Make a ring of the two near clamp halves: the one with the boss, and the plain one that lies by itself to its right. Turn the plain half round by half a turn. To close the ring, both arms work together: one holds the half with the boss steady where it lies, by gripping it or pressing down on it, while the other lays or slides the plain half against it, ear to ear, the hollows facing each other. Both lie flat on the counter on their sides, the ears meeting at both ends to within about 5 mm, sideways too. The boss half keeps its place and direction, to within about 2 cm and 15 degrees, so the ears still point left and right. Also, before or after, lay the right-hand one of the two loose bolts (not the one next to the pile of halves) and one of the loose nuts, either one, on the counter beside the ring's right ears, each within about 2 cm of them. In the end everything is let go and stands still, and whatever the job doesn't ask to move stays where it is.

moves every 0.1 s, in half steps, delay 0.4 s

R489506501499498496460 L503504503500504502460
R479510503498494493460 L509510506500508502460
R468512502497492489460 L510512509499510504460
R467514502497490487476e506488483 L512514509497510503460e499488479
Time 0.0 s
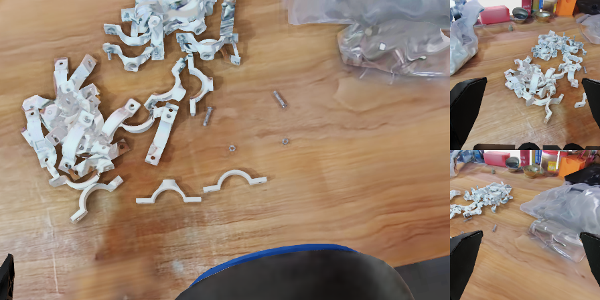C577 R568628283443526578581502559082e571637217 L439633255518524595598496482082e465644199

R467516502497490487489e507486479 L512512509497512503464e496484474
R463512501497488489500 L515510512500514502481
R464506503499488489500 L513504514503512503500
R467510502499490489500 L512506511501512504500
R469516500497492489500 L512508509501512504500e492486482
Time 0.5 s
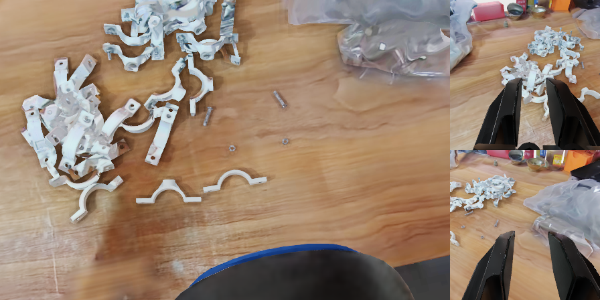C577 R565630284442531576580500561028e571637216 L440636256522526594598497478020e465643198

R467516500497492489500 L512510511499512506500e491484479
R467516500497490489500 L515508512501512504500
R467516500495490488500 L513506514503512505500
R467516500495490486500e515488498 L512508509501512504500
R469516500497492487500e516488496 L510508509499510504500
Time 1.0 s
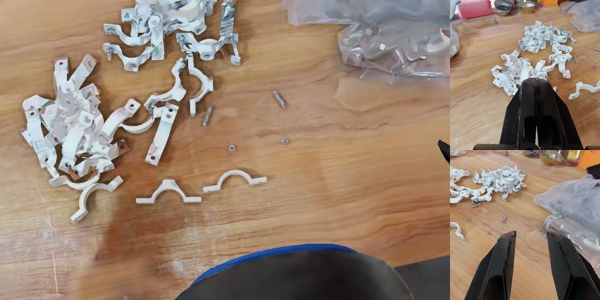C577 R558633284439536571575496566026e572635215 L442638258529528592595497470000e465641195

R469516498497492489500 L510508511499510504500e487488493
R465514499498490491500 L510508511501510504500e486486490
R467516500497490489500 L512508511501512504500
R467516500497490489500 L514506512503512505500
R468516498497490489500 L512508511501512504500
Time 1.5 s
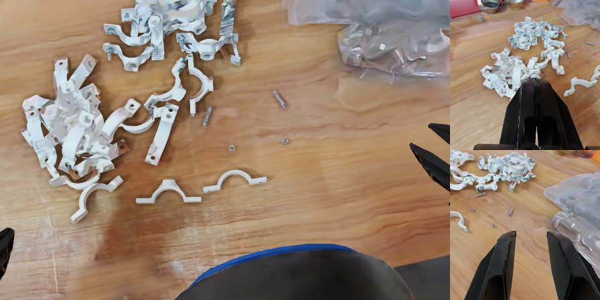C577 R552637284439544566570491571026e573634215 L445641260536529589593498463000e463640194

R468516498497490489500 L510508511501512504500
R469516500497492489500e530478512 L510508509499512504500
R469516500497492489500 L510508509499512506500e486490498
R464514495496490491500 L510508509500510506500e484490498
R462516495498490493500 L510506511501510504500
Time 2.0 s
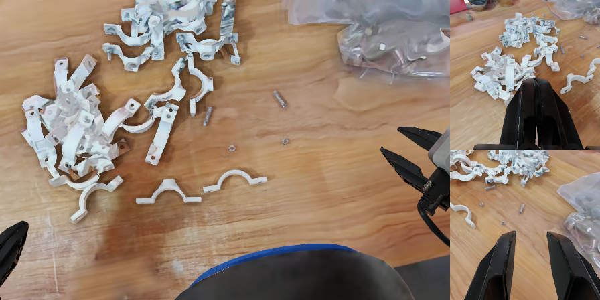C577 R544641284438551560564489576026e576633217 L448645262543531585589499455000e461638193

R460514494498488493500 L512506511501510502500
R462514496498490493500 L510506511501512504500
R464514497496490491500 L510508511500512506500
R466516496496490493500 L508508510500512506500
R467518494496490493500 L510508511501510504500
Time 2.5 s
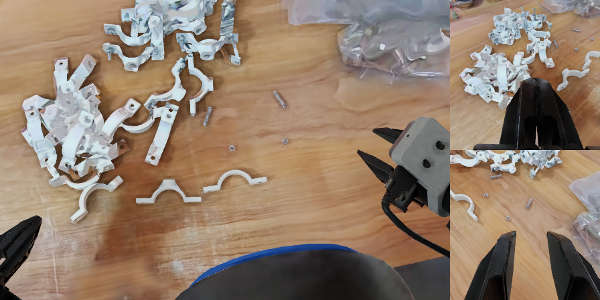C577 R539645284440558555559485579026e584627221 L450647263548534581586500449000e459638193

R468520494496492491500 L510508511501510504500
R470520495497492489500e499500545 L510508511501510504500e484492504
R471520493495490488500 L508508510500512506500e481490503
R469520492494490490500 L510506511501512504500
R471522493494492490500 L512506511501510502500
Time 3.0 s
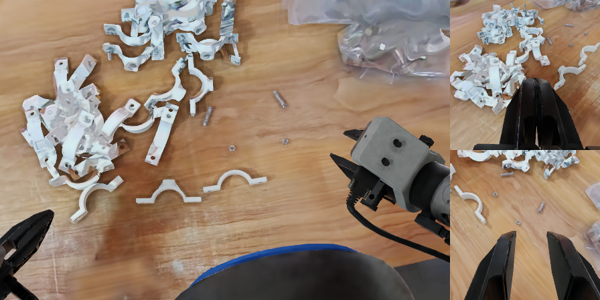C577 R532649285441563550552484584026e587624230 L453650265554535576581501442000e457638195

R473524493495494488500 L509504513503510503500
R481520495496496491500 L506504510503508505500
R483520496495492488500e488498540 L506504510501510504500
R480520497495490486500e486496548 L506504508500514506500
R474520497494486484500 L508504510500516506500e476490514
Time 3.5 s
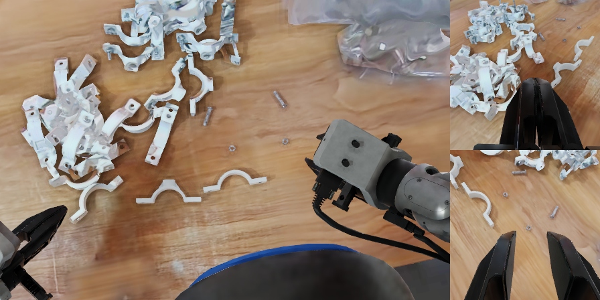C577 R525653284442569544545482587026e585626241 L456653267559538571576501436000e455637197

R475524494492488483500 L508506510500518506500e476488514
R481520495493490486500 L508502510501514504500
R483522496494490484500 L508502510501514502500
R480520497494488482500e471492550 L508502510501516504500
R476520498493486480500e463488555 L507504512500520506500
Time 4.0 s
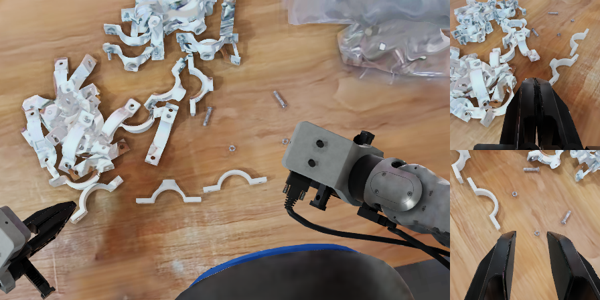C577 R520656283446575538537481591026e580627250 L458656268565541565570502429000e453637200

R481522495492486482500 L506504510500518506500
R481524493493486480500 L506506508500518506500e476486521
R478520497493486480500 L506506508500520508500e474482522
R476518498493484480500 L507502512500522506500
R485516500494488482500e470478538 L507500512503516503500
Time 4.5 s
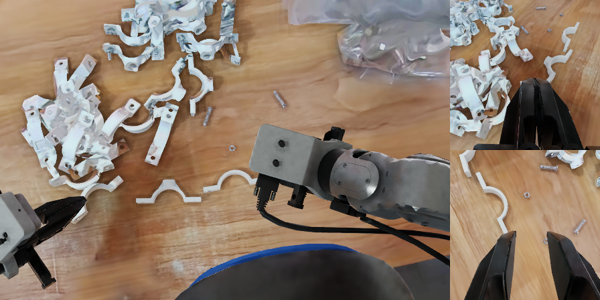C577 R515661283452583530526481595026e573628260 L460658270571543556561502421000e449636204

R487516501494488482500e472472538 L506500510501516502500
R482514499494486484500 L504502507500518506500
R480512499494486484500 L504500509500520506500e479480528
R482510499496488484500 L500500508500518506500e477478525
R485508502496488483500 L502496509501518504500
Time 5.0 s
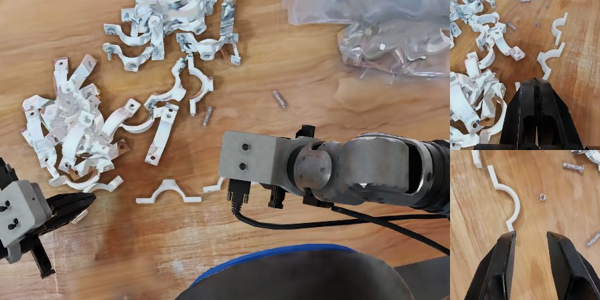C577 R511665282462590520513483598026e564626268 L462660271577546544549502413000e446634209

R488506507497486481500e463456534 L505496512501518502500
R488504507496486483500e464450534 L502496509501518504500
R487506501493488486500 L498498508500516506500e485482525
R488506497493490486500 L497498505500514506500e484478523
R485502500497490489500 L498494508503514503500
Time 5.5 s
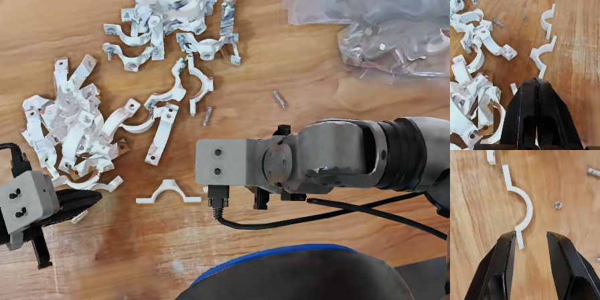C577 R507668280473596512500488599026e557622274 L464662272580550532536501407000e443632214

R486500507499490489500 L503492511504512501500
R487498511501490490500e469460515 L499490510503512503500
R483498510500490492500e466458514 L501492511503512503500
R486498505498492493500 L499494510503510503500e490482522
R487502501496494493500 L499494510503510503500e488478522
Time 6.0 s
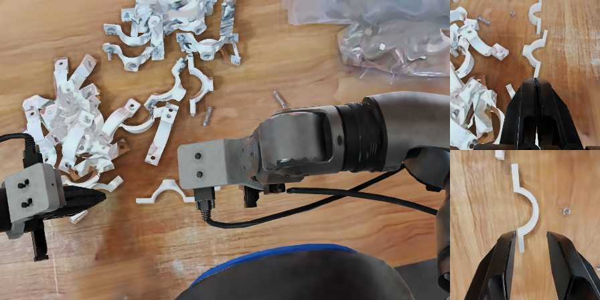C577 R506671279484599505490493599026e550616278 L464664271582553521526499403000e441630218

R486498505498492491500 L498492510503512503500
R483496508498490491500 L501492513504512501500
R482496512500490492500 L499492512504512501500
R482496512500490492500 L499494510503512503500
R485496511500492492500 L499494510503510503500e494482523
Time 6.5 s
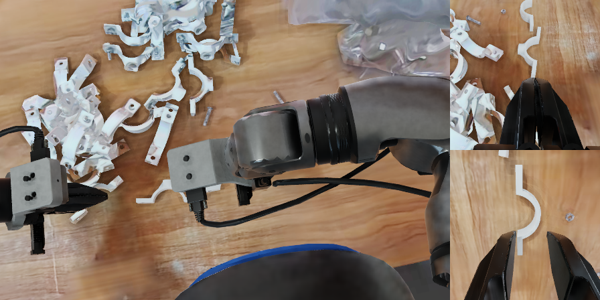C577 R505672279493600501482498598026e544610280 L465664272582556512516498401000e440627223

R486494513503496497500 L498492510503506503500e492482516
R488492514 L498490510
R489490512 L499488512
R487490511 L496486516506498500500
R487490511 L496484516508498500500
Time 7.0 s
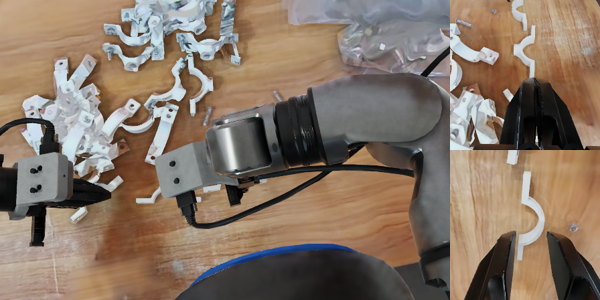C577 R504673279502600497475503597026e537607280 L466665272582557503506497400000e440627227

R489490510 L497488512506498500500
R493492504 L498490508
R495496503 L499494506
L499496504
hold
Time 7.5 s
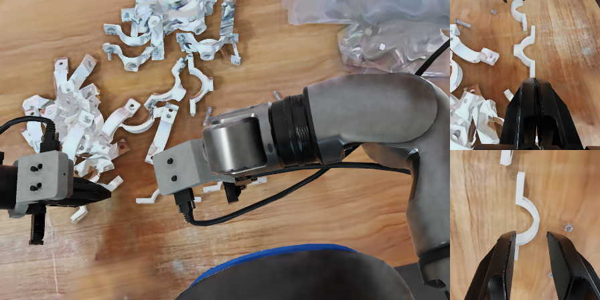C577 R503673280502600498475502597026e536607280 L466665272582557503506497400000e439626228

hold
hold
R500512500e497506497
R500534502e493518494
R499542504e492524492
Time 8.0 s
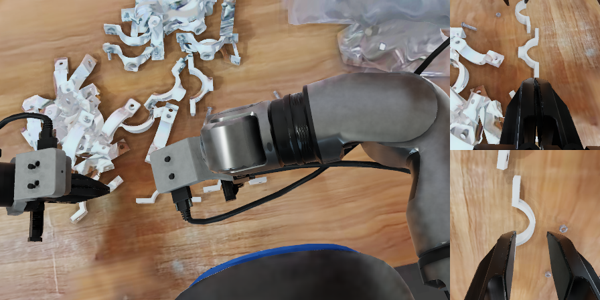C577 R502672280501600499475501597026e536606280 L465664273582557505507499400000e439625228

R501532502e495518495
R503514503
R504506499
R505504497
R505504497
R505504497
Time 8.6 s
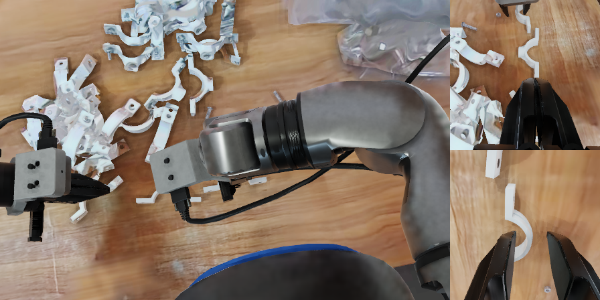C577 R502677281500600499475501597026e535609279 L465664273582557505507499400000e439625228

R504504499
hold
hold
hold
hold
R500500500500500500474
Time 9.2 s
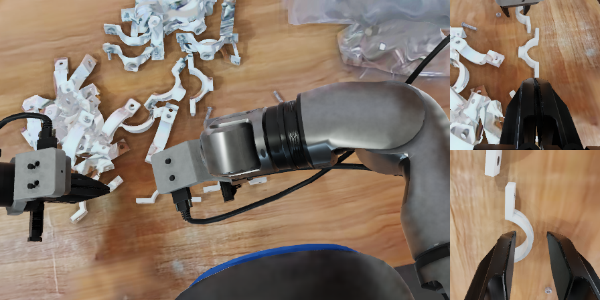C577 R502678281501600499475501597026e535609279 L465664273582557505507499400000e439625228

R500500500500500500474
R500500500500500500487
hold
hold
hold
R501494502
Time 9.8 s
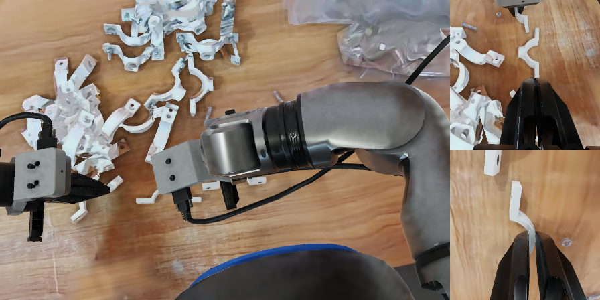C577 R502678281501600499475501597005e535609279 L465664273582557505507499400000e439625228

R503488505
R502476507
R501468504
R501464502 Le493486504
R494470490498494500496 L502502499e493484504
R486474482500490500496 L507504498
R482478475500486500496 L511506497
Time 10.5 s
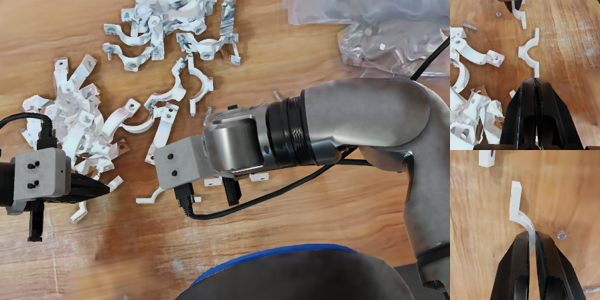C577 R503676282501600500475500597005e536608280 L465664273582557505507499400000e439625228

R480478472500486502496 L510502501
R480478474500486500496 L512500503
R480478474500486500496 L510502502
R480478474500486500496 L510502502
R486482480500490502496 L508502500e496490507
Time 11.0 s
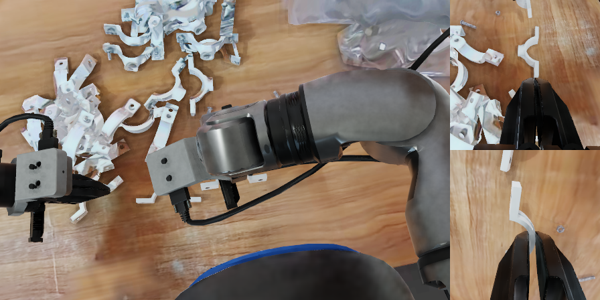C577 R502671280501600499471501596005e535605280 L465664273582557505507499400000e438623229

R493490488500454502496 L514504502500504498500e499492512
R495494495500418502496e496442501 L520506501499508498500
R498498501502390500496e498438500 L526510503499508496500
R503506495499382498496 L526510503499508498500
R506508493499382498496 L524512502498508500500
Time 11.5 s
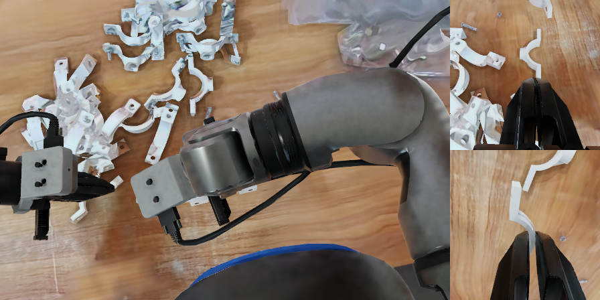C577 R498667275501600499460502592005e532602280 L467664274582558505507499400000e438623229

R505504497499380498496 L524510504500508500500
R505502497500380498496 L522510503499506498500
R504502501500380498496 L522510503499506498500
R497504495502412499496 L519508505498506500500
R491506485500440498496 L516508502500506500500
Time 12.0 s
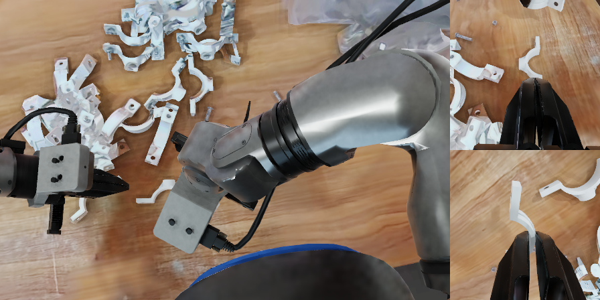C577 R498666275500600499407500538005e532592280 L471665275583556500501499400000e439623232

R484506475500462498496 L514508502500506500500
R487502486502478500496 L512506501e501494513
R485502486502474500496 L514506502500506500500e502494517
R482504483501466502496 L516508500499506498500
R483504485501470502496 L515508500499504498500
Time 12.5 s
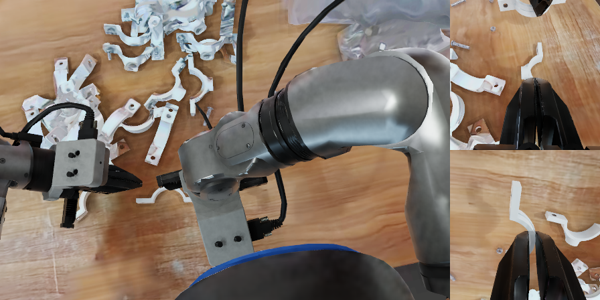C577 R498667272501600498405501470005e531590279 L475667276583555498498499400000e441625234

R485504488501470502496 L516506502499506496500
R481504485502464500496 L516506502500506498500
R479506478500454500496 L518508502500508498500
R478504480500452500496 L514508502500508500500
R480504481500454502496 L514508502500510498500
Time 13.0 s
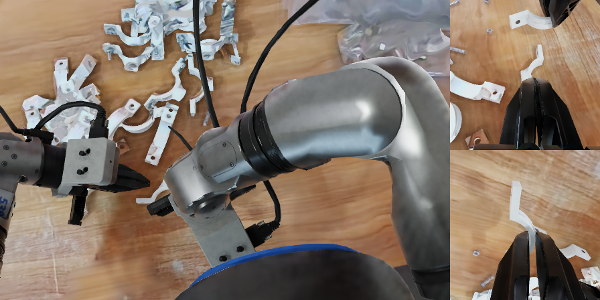C577 R495668269501600499413501450005e526591278 L477668276583555494494499400000e442625237

R480504481501454502496 L512508501499510498500
R485502488501470502496 L511506499500508500500
R484502492502470500496 L509506498500506500500e504494516
R484502492500468500496 L507508498500506500500e504494516
R485502492500470500496 L506506500
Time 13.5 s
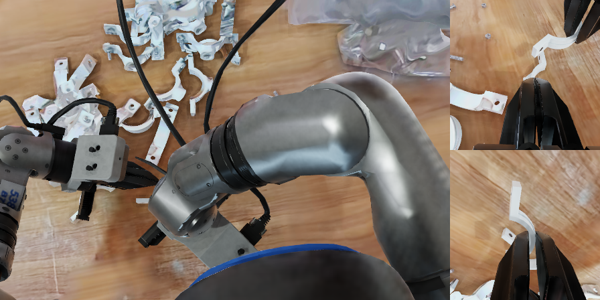C577 R492670264502600499434500425005e521593275 L480669277584554491490499401000e444626239

R486502497502468500496 L506508500499504498500
R484504498501464502496 L510506501500508498500
R486502498500472500496 L510504501500506498500
R488502505500470500496 L506506500500506498500
R488500507500466500496 L506508500500508498500
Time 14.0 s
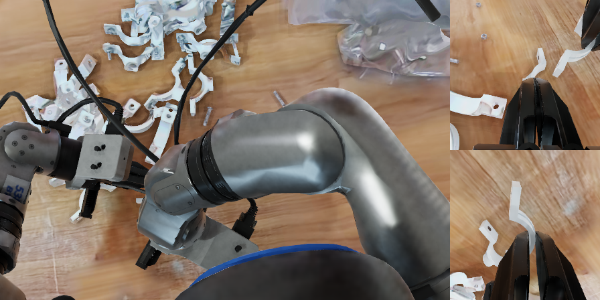C577 R489671262501600499454500411005e517594272 L481671277583554488486499401000e445626242

R492500508502472500496 L506506500500506498500
R491502510502472500496 L506504501
R491504510502472500496 L506504501
R491504510502470500496 L506506501e507496514
R493504513502472500496 L506506501e509496515
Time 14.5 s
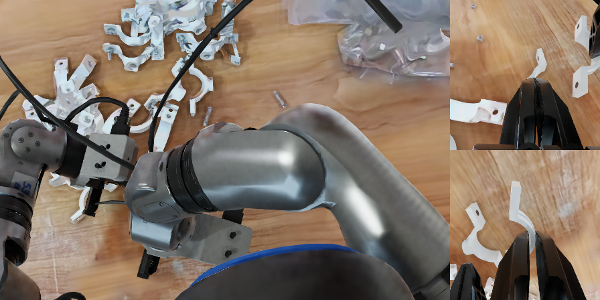C577 R486672261501600498476498403005e514595269 L482672277584553484482499402000e447628244

R495506511502472500496 L504508499
R495508511504470501496 L503510497
R497504512504480501496 L506506500
R497506512504490501496 L506506500
R497506512 L506506500
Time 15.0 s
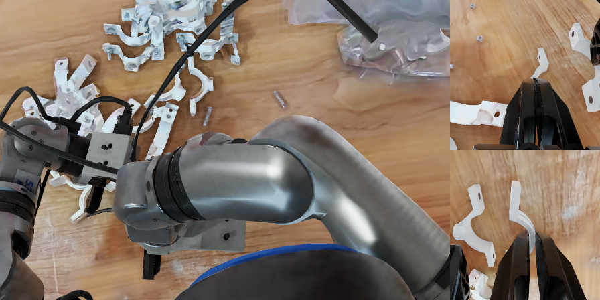C577 R484673262501600498499498400005e512595267 L482673277583553484481499402000e448627245

R497508512 L504506499
R498508508 L504506499
R498508508 L506506500
R498510508 L506506500
R498510510 L504506499
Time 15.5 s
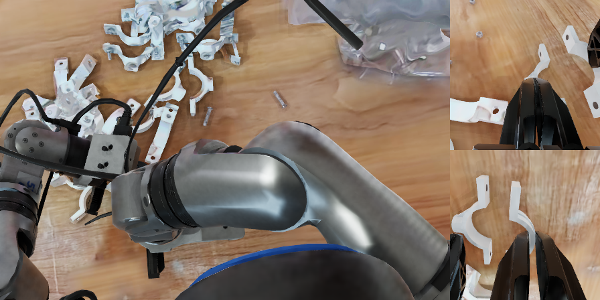C577 R484674263501600499511499401005e511596266 L482674277583553484482499402000e449628246

R498508508 L504506499
R498504508 L504504499
R499502506 L505504497
R499502506 L505504497
R499502504 L505504497e504496509
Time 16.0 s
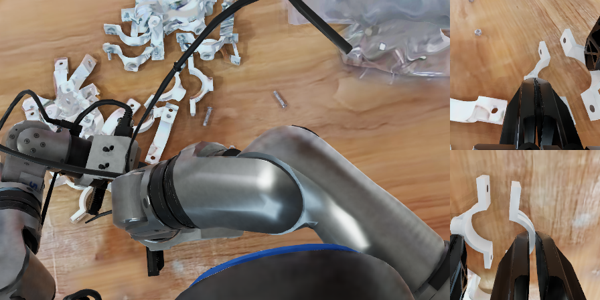C577 R484675263501600499511499401005e510597266 L482675277584553484481500402000e451629247

R501502504 L503504497
L501504496
L499504496
hold
hold
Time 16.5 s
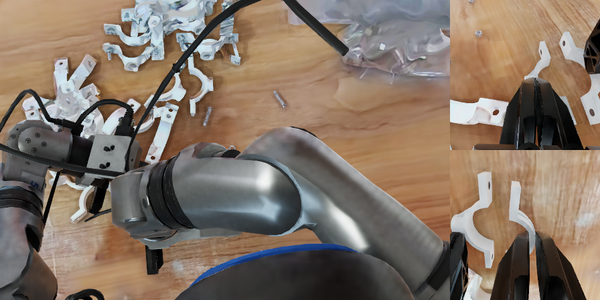C577 R483676264500600499511499401005e510598265 L482675277584552484481500402000e451629247

L499502498
R501504502500498500496
R500506506
R502508509500496500496 L499502498
R502508509500494500496 L499502498
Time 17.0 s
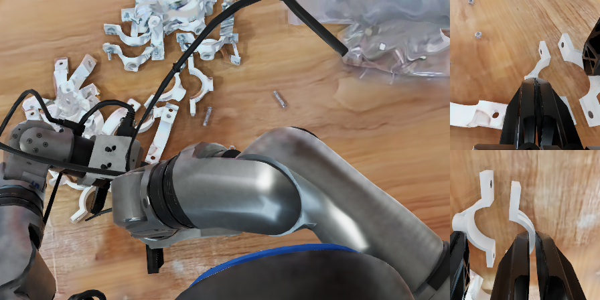C577 R483676264500600500511499401005e510598265 L483675277584552484481500402000e451628247

R500506506
R500504508 L499502498
R499502510
R501504511502496500496
R501504513
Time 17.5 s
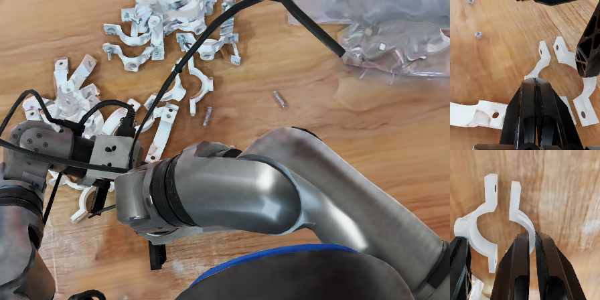C577 R484677265501600499512499401005e510599266 L483675277584552484481500402000e451628247

R500502508
R500500506
R500500506
R500500506
R500500506
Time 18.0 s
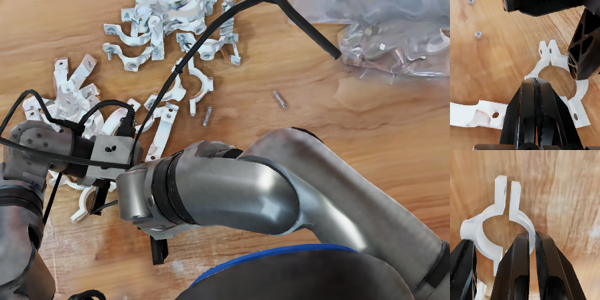C577 R484678267500600499515499401005e510599266 L483675277584552484481500402000e451628247

hold
L499502498
hold
L499502498
R500500500500500498516
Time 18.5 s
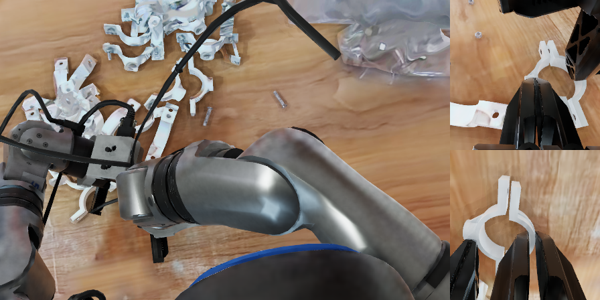C577 R484678267500600499515499401005e510599265 L483675277584552484481500402000e451628247

R500500500500500498516
R500500498500500500512
hold
R501500494
R499500496
hold
R498496500 L499500498
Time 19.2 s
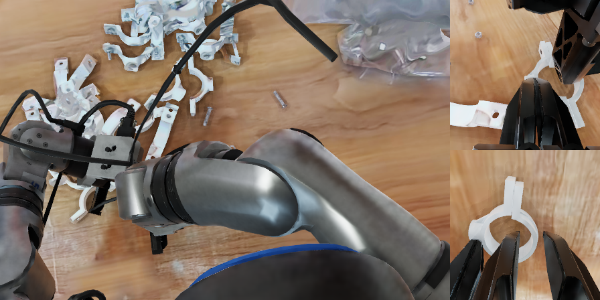C577 R484678268501600500515500401019e510599265 L483675277584552484481500402000e451628247

R498494500 L500496498
R500488500 L500490498
R500482500 L500482500
R502474500 L492466500500496500500
R502468499 L485450500502488499500
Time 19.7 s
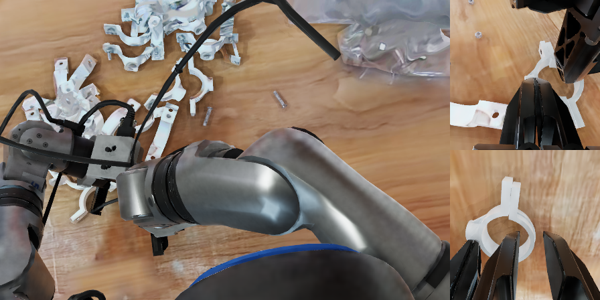C577 R484678268500600500515500401019e510599266 L483675277584552484481500402000e450628247

R515458514499518498500 L461436492502478499500
R528450528499534498500 L449430483503474497500
R543444544499544498500 L436428477503472495500
R548444547498546500500 L435428479504472493500
R534464529498560500500 L461448492504482493500
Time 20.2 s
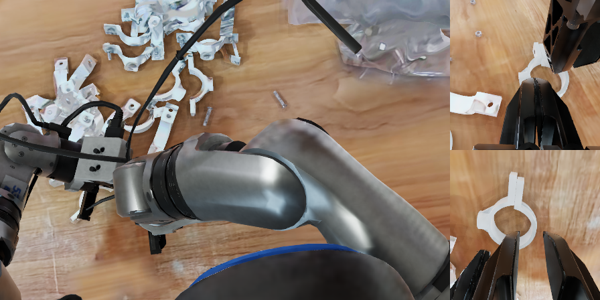C577 R484673268500600500514500401019e512595267 L479670275583554487486498401000e444623243

R515484508499574498500 L487468503505492495500
R504498493497586497500 L504484507505498495500
R498498500498592500500 L500488508505498497500
R498498500498562501500 L498490508
R501500496498530500500 L498490508
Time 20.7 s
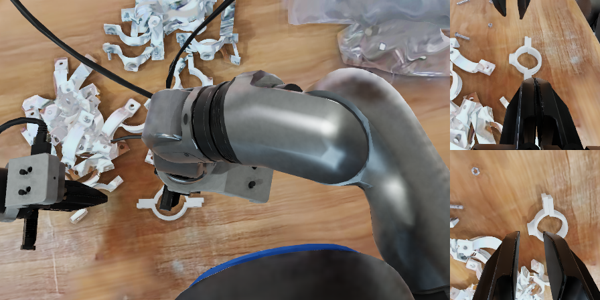C577 R491663278500600501482501402019e519586273 L466659270584554501504497400000e435612231

R500500498500508500500 L499492506
L499496504
L499498504
hold
hold
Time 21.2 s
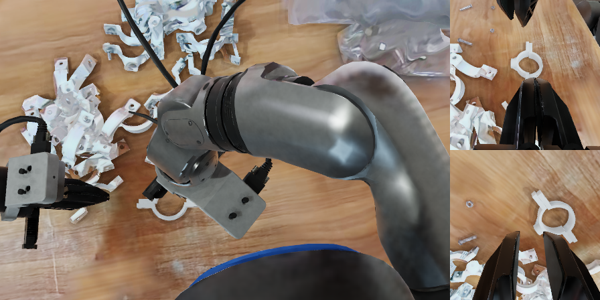C577 R492663276501600499437500422019e521586274 L467658270585553502504498400000e435612231

hold
hold
R509512521500512502500e510512509
R536544561500540502500e530538526
R570578596500564502500e551566536
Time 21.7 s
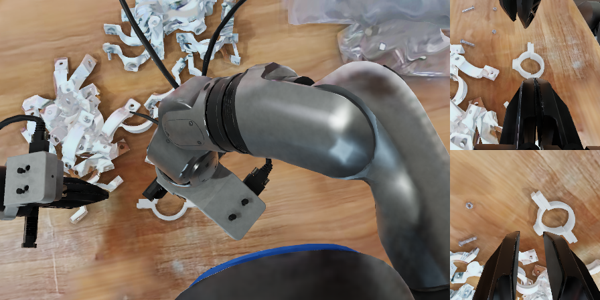C577 R492663276501600499437500423019e522587274 L466658271585552503504499400000e435612231

R578576592504560499500e548562529
R547540557507534498500e526532513
R516512525504512499500
R500502506
hold
hold
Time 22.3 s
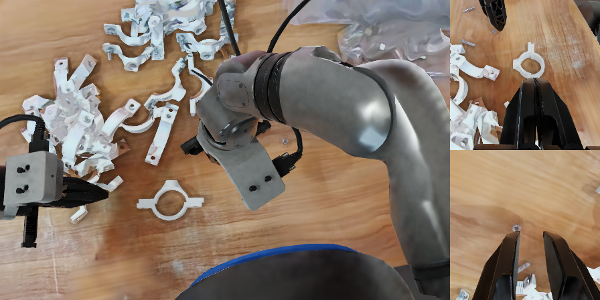C577 R503674288501600498415500447019e529595279 L466658271585552503504499400000e435611231

hold
R500506498500496500500
R500508498
R500512500500492498500
R500512502500492498500
R500508502500492500500
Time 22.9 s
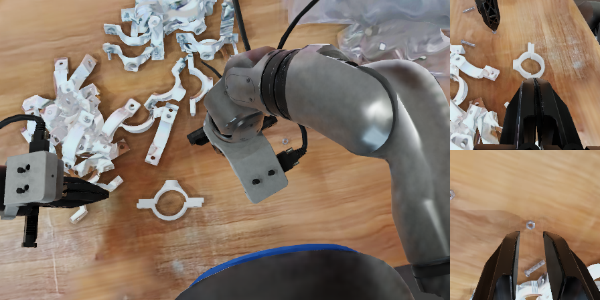C577 R504675290501600499414500450019e529596279 L467658271585552503504499400000e435612231

R501508502
R502510500
R502512500
R500510502502496499500
R500508502
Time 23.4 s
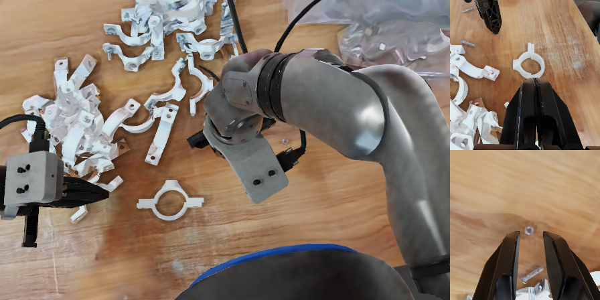C577 R504677290501600498415500447019e529598279 L467658271585552503504499400000e435612231

R501504502e506510501
R501504502e508508502
hold
hold
hold
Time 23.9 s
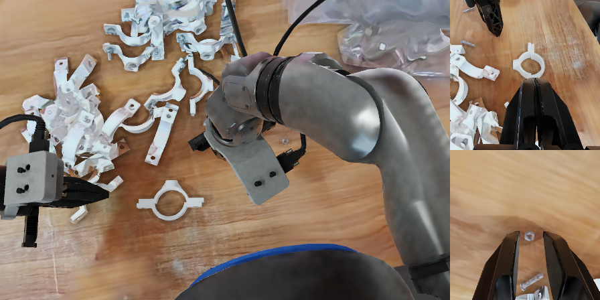C577 R504679289501600498416500445019e528600279 L467658271585552503504499400000e435612231

hold
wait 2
R500504500500498500486
R500504502500498500486
R498504500500498500493
R497504497
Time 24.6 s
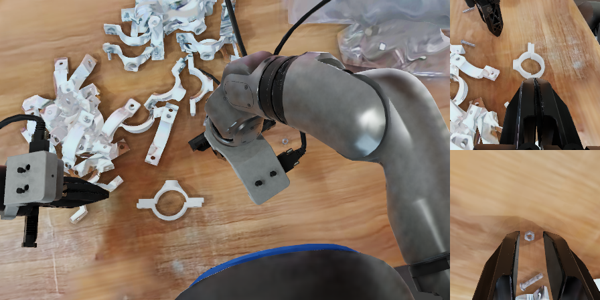C577 R504679289501600498417499445019e529600279 L467658271585552503504499400000e435612231

R497504495
R497504497
R497504497
R497504497500500502505
R497504495
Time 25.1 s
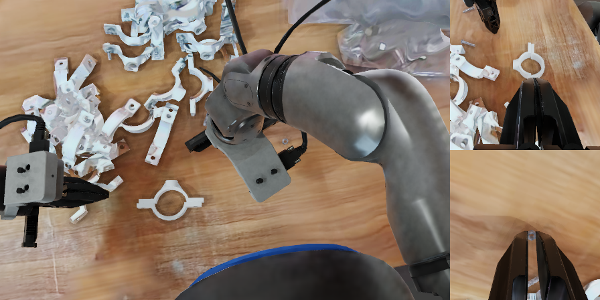C577 R505679290502600499417501445006e529600279 L467658271585552503504499400000e435612231

R497504497
R493488486
R489472477
R480452448498502500500
R472442431500504500500
R474456432498506501500
R483472446
R487482462
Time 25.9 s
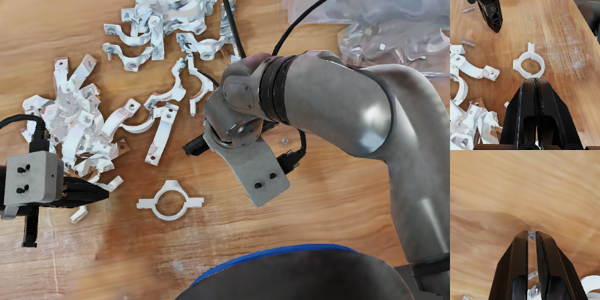C577 R504676288501600499417501445006e530598279 L467658271585552503504499400000e435612231

R489486479500504502500
R489490479
R486490474
R485490471500502500500
R484498467
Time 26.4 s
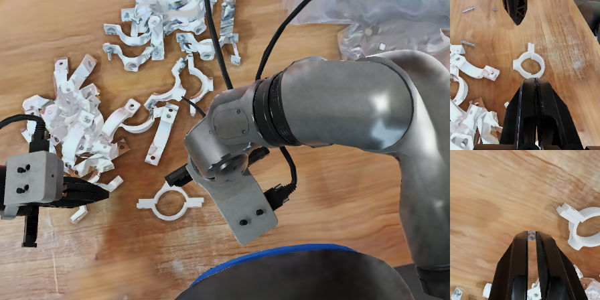C577 R500669277501600499415501447006e529590279 L467658271585552503504499400000e435612231

R485504469500504502500
R487506472
R490510475
R491514477498502500500
R491514479
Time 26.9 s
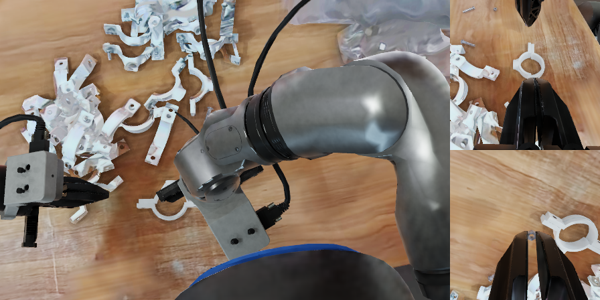C577 R498668272502600499414501449006e527589278 L467658271585552503504499400000e435612231

R494508484498502501500
R492508490500504502500
R494510490
R495512488
R496512491498502501500
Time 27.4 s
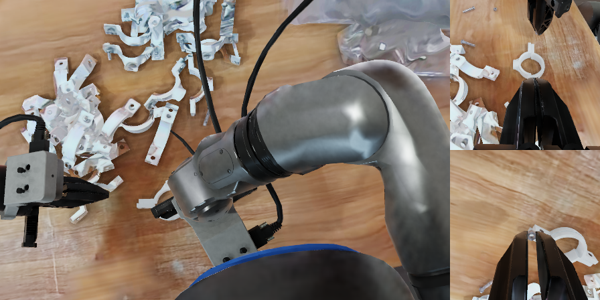C577 R496671269502600499413501451006e525591277 L467658271585552503504499400000e435612231

R497512495
R496512499
R497510497
R499508498
R499508498
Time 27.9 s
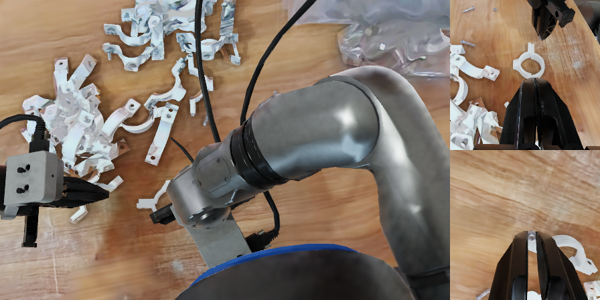C577 R496673267502600499412501452006e524593277 L467658271585552503504499400000e435612231

R497510497
R497512497
R497510497
R498510500
R499510498
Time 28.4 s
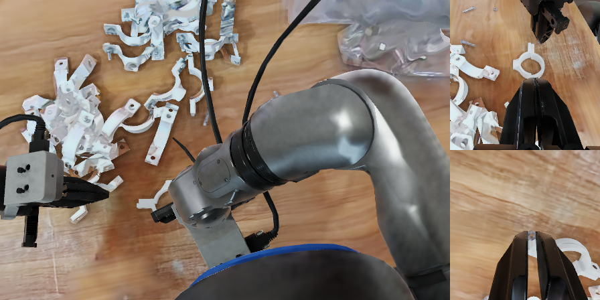C577 R496675267501600499411501454006e524595277 L467658271585552503504499400000e435612231

R497510497
R497506497
R497504497
hold
hold
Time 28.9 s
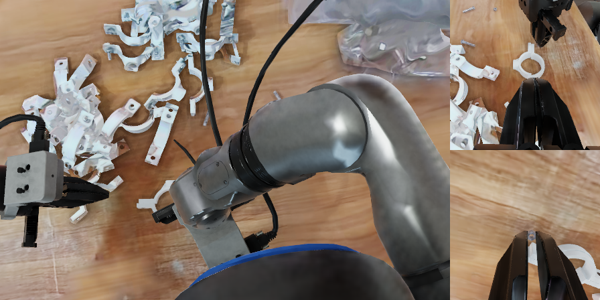C577 R496678267501600499411501454006e523597277 L467658271585552503504499400000e435612231

hold
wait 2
R499498498500500500514
R499498498500500500508
hold
hold
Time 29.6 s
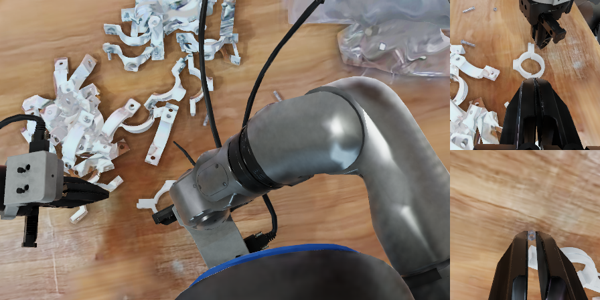C577 R496679267501600499412501453006e523598276 L467658271585552503504499400000e435612231

hold
hold
hold
R500494502
R500490502
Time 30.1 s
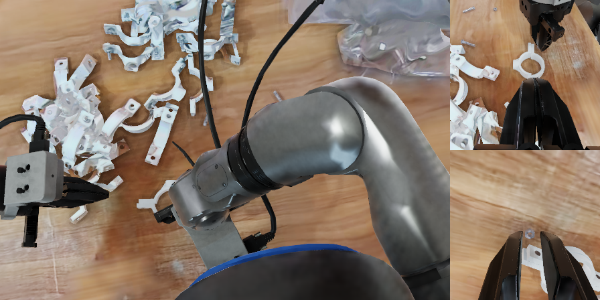C577 R495678267501600499411500453015e523598276 L467658271585552503504499400000e435612231

R500478500
R502470500
R515454522500492500500
R528444542498482500500
R525460533498484500500
R516486510499490498500
R506500500
R503500503
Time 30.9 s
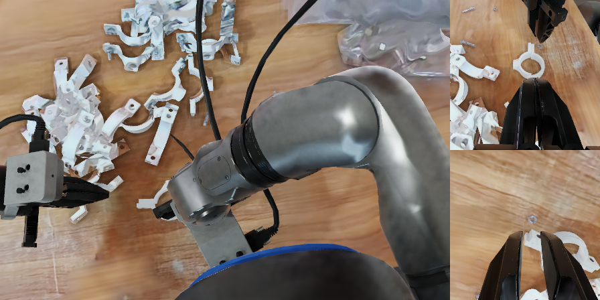C577 R495673268501600500412501452015e524594277 L467658271585552503504499400000e435612231

R501500502
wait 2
R500502506500498502500e502500500
R495504521500498506500e505504503
R491508545503498513500e511510507
R492512570504498517500e518516509
R504516590506498516500e522522512
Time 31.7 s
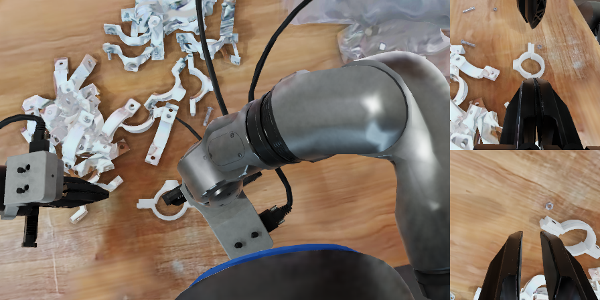C577 R499669272501600499416501446015e528589278 L467658271585552503504499400000e435612231

R520518600507496512500e524524510
R541518605509498506500e524526510
R566516607508498500500e527524509
R584512600508502494500e527524509
R595510588505504487500e525522506
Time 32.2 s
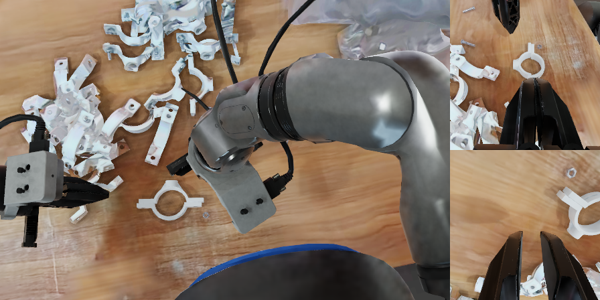C577 R498671283491600500418493444015e531592279 L467658271585552503504499400000e435612231

R593506571504506484500e521520505
R581502554502506486500e516516504
R561498538502506490500e512508503
R535498523501504494500e506502501
R519498513
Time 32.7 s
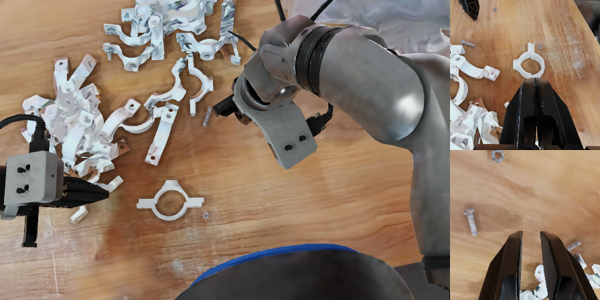C577 R510675301491600503418494443015e536597281 L467658271585552503504499400000e435612231

R512498509
R507500506
R507500506
R507500506
R505500505
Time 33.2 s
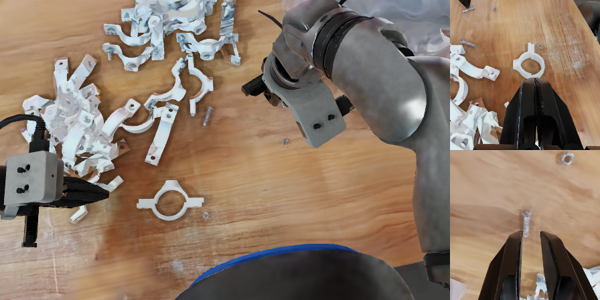C577 R520675307497600503416499445015e537599281 L467658271585552503504499400000e435612231

R505500505
hold
hold
hold
R500504498
R500508498500502498500
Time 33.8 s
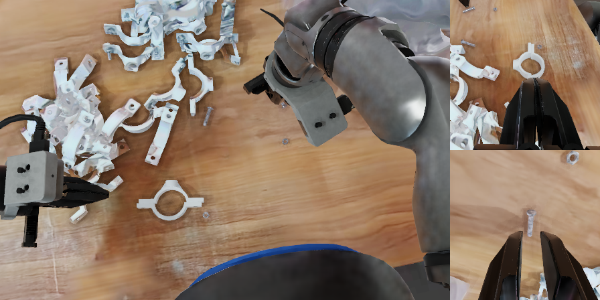C577 R521675308497600504416500446015e537599281 L467658271585552503504499400000e435612231

R499510498500504500500
R498510500
R496510501500504502500
R496510501
R496510501
R498510500502502500500
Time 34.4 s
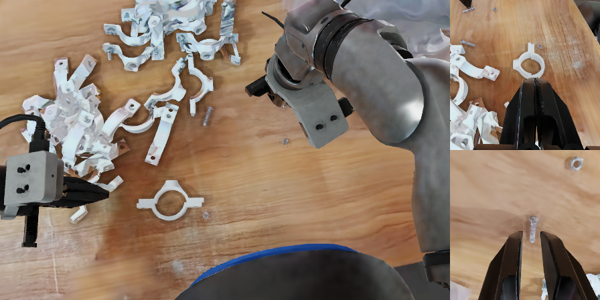C577 R521676307499600503416501446015e537600281 L467658271585552503504499400000e435612231

R496506499
R496502499
R497500497
R497500497
R497500497
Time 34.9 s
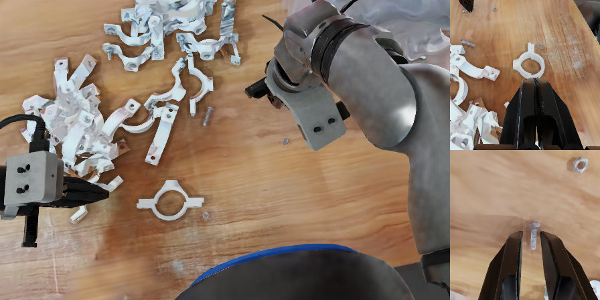C577 R522678307499600503415501448015e537602281 L467658271585552503504499400000e435612231

hold
hold
R498500500498500501485
R498500500498500501485
R500500502500500500494
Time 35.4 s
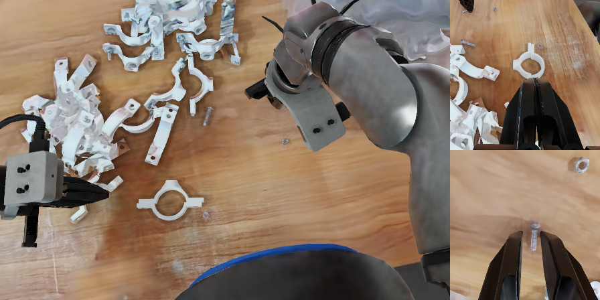C577 R522679307499600504415501448015e537602281 L467658271585552503504499400000e435612231

R504500501500500498494
R502500500500500498494
R495488495500504500494
R489474487500506500494
R464456462500508502494
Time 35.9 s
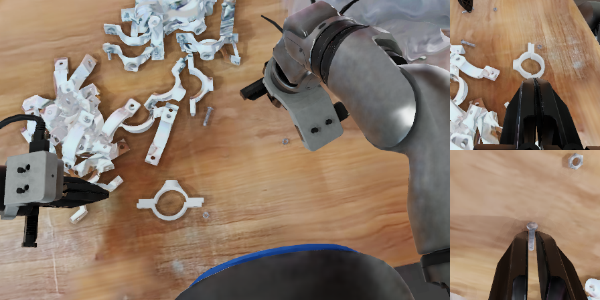C577 R521679307497600504414500448006e537602281 L467658271585552503504499400000e435612231

R448448445500508502494
R436446428497510503494
R435448424497510503494
R435446424497510503494
R435446424497510503494
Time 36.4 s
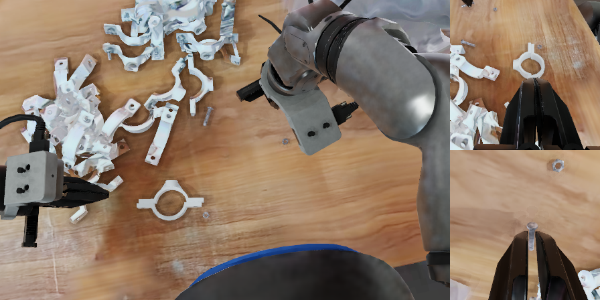C577 R519673304500600505413502451006e538597282 L467658271585552503504499400000e435612231

R456464447495508503494
R475484469495504503494
R489496487
R489498493
R491498494
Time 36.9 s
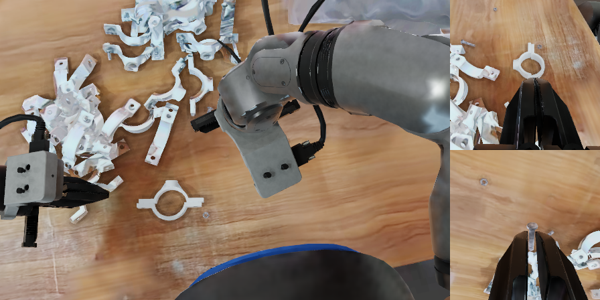C577 R506662291500600506410502456006e537585280 L467658271585552503504499400000e435612231

R491496494
R493498496
R497498497
hold
hold
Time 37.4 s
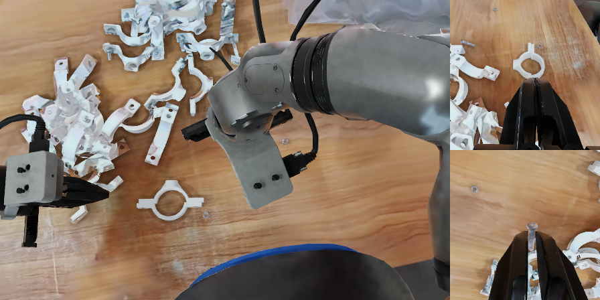C577 R505661289500600504410501457006e536584280 L467658271585552503504499400000e435612231

R493510496e492508500
R479540484500500498494e473530499
R461574465e453558498
R451592450e442576492
R449584448e448572485
R460558461503504503494e465552485
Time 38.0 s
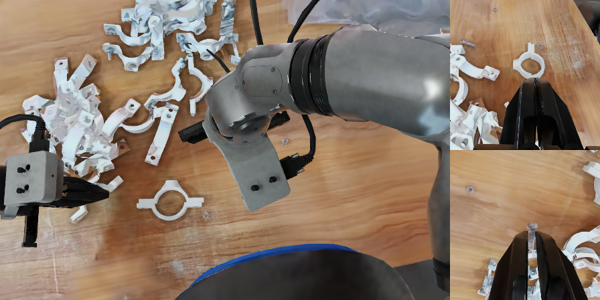C577 R503662287499600504410501457006e535586279 L467658271585552503504499400000e435612231

R479528484503504503494e484526492
R494508500
hold
R502504499
R502504499
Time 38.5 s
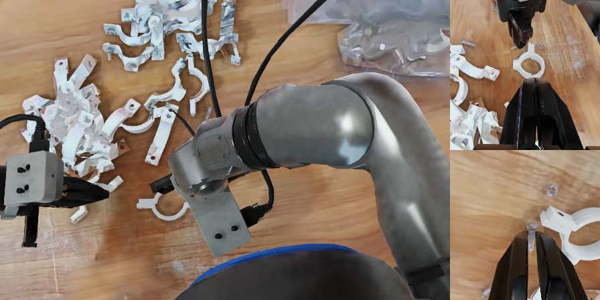C577 R495678277500600503410501456006e525598277 L467658271585552503504499400000e435612231

R502504499
R502504499
hold
hold
R500500500500500500514
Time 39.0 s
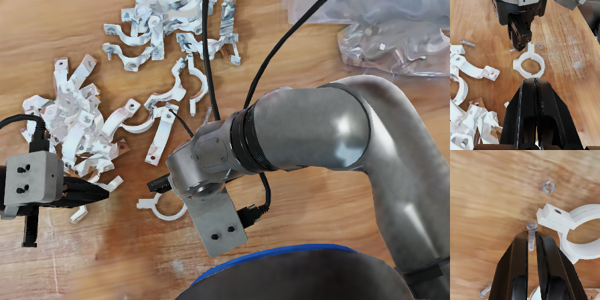C577 R494678277499600505410501457006e525599277 L467658271585552503504499400000e435612231

R500500500500500500506
hold
hold
hold
hold
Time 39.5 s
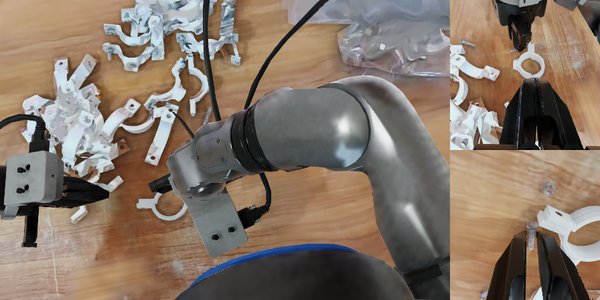C577 R494679277499600504409501458008e525599277 L467658271585552503504499400000e435612231

hold
R500496500
R500490500
R500478500
R500466500
R518444502
R538426504
R568420507
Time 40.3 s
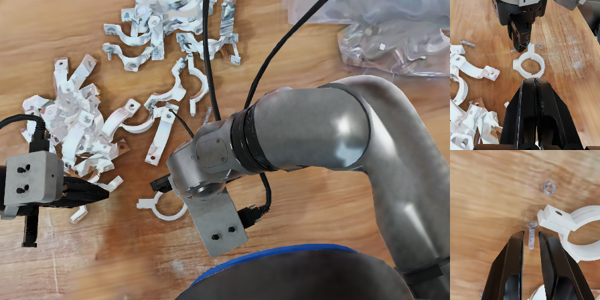C577 R494678277499600505410501457012e525598277 L467658271585552503504499400000e435612231

R586426503
R596434504
R598440504497494497500
R563466497497494497500
R531488493497494497500
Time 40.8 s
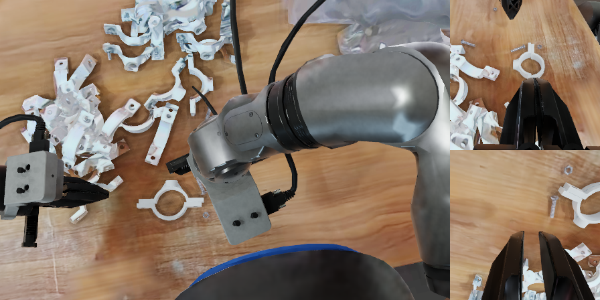C577 R502664281498600506408501460012e533586279 L467658271585552503504499400000e435612231

R506502491
hold
hold
hold
hold
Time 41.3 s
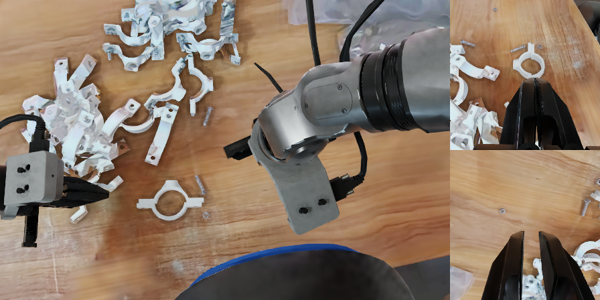C577 R516655282499600505409501459012e547576278 L467658271585552503504499400000e435612231

hold
hold
hold
hold
hold
hold
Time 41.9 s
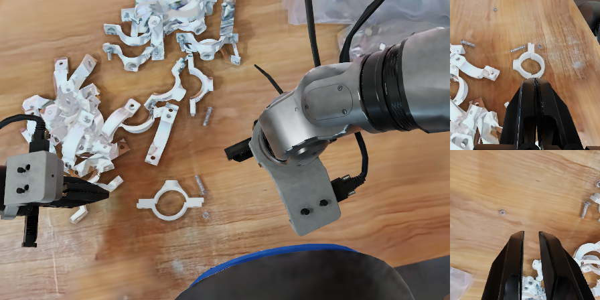C577 R516655282499600504409501458012e547576278 L467658271585552503504499400000e435612231

hold
hold
hold
hold
hold
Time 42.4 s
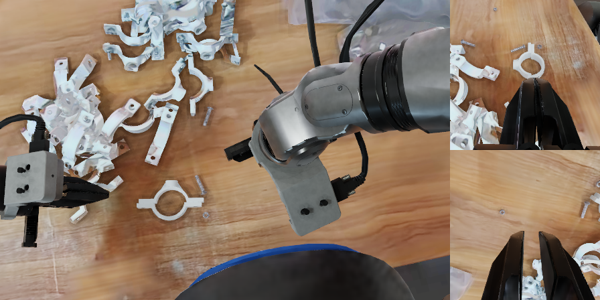C577 R516655282499600505409501458012e547576278 L467658271585552503504499400000e435612231

hold
hold
hold
hold
hold
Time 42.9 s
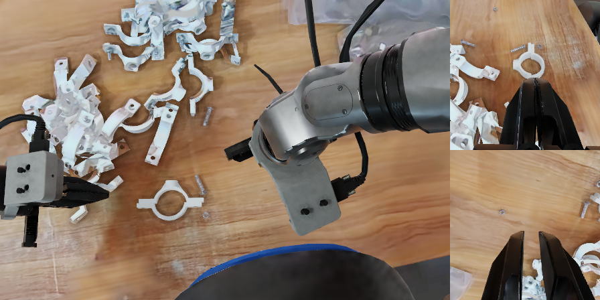C577 R516655282499600505409501458012e547576278 L467658271585552503504499400000e435612231

done
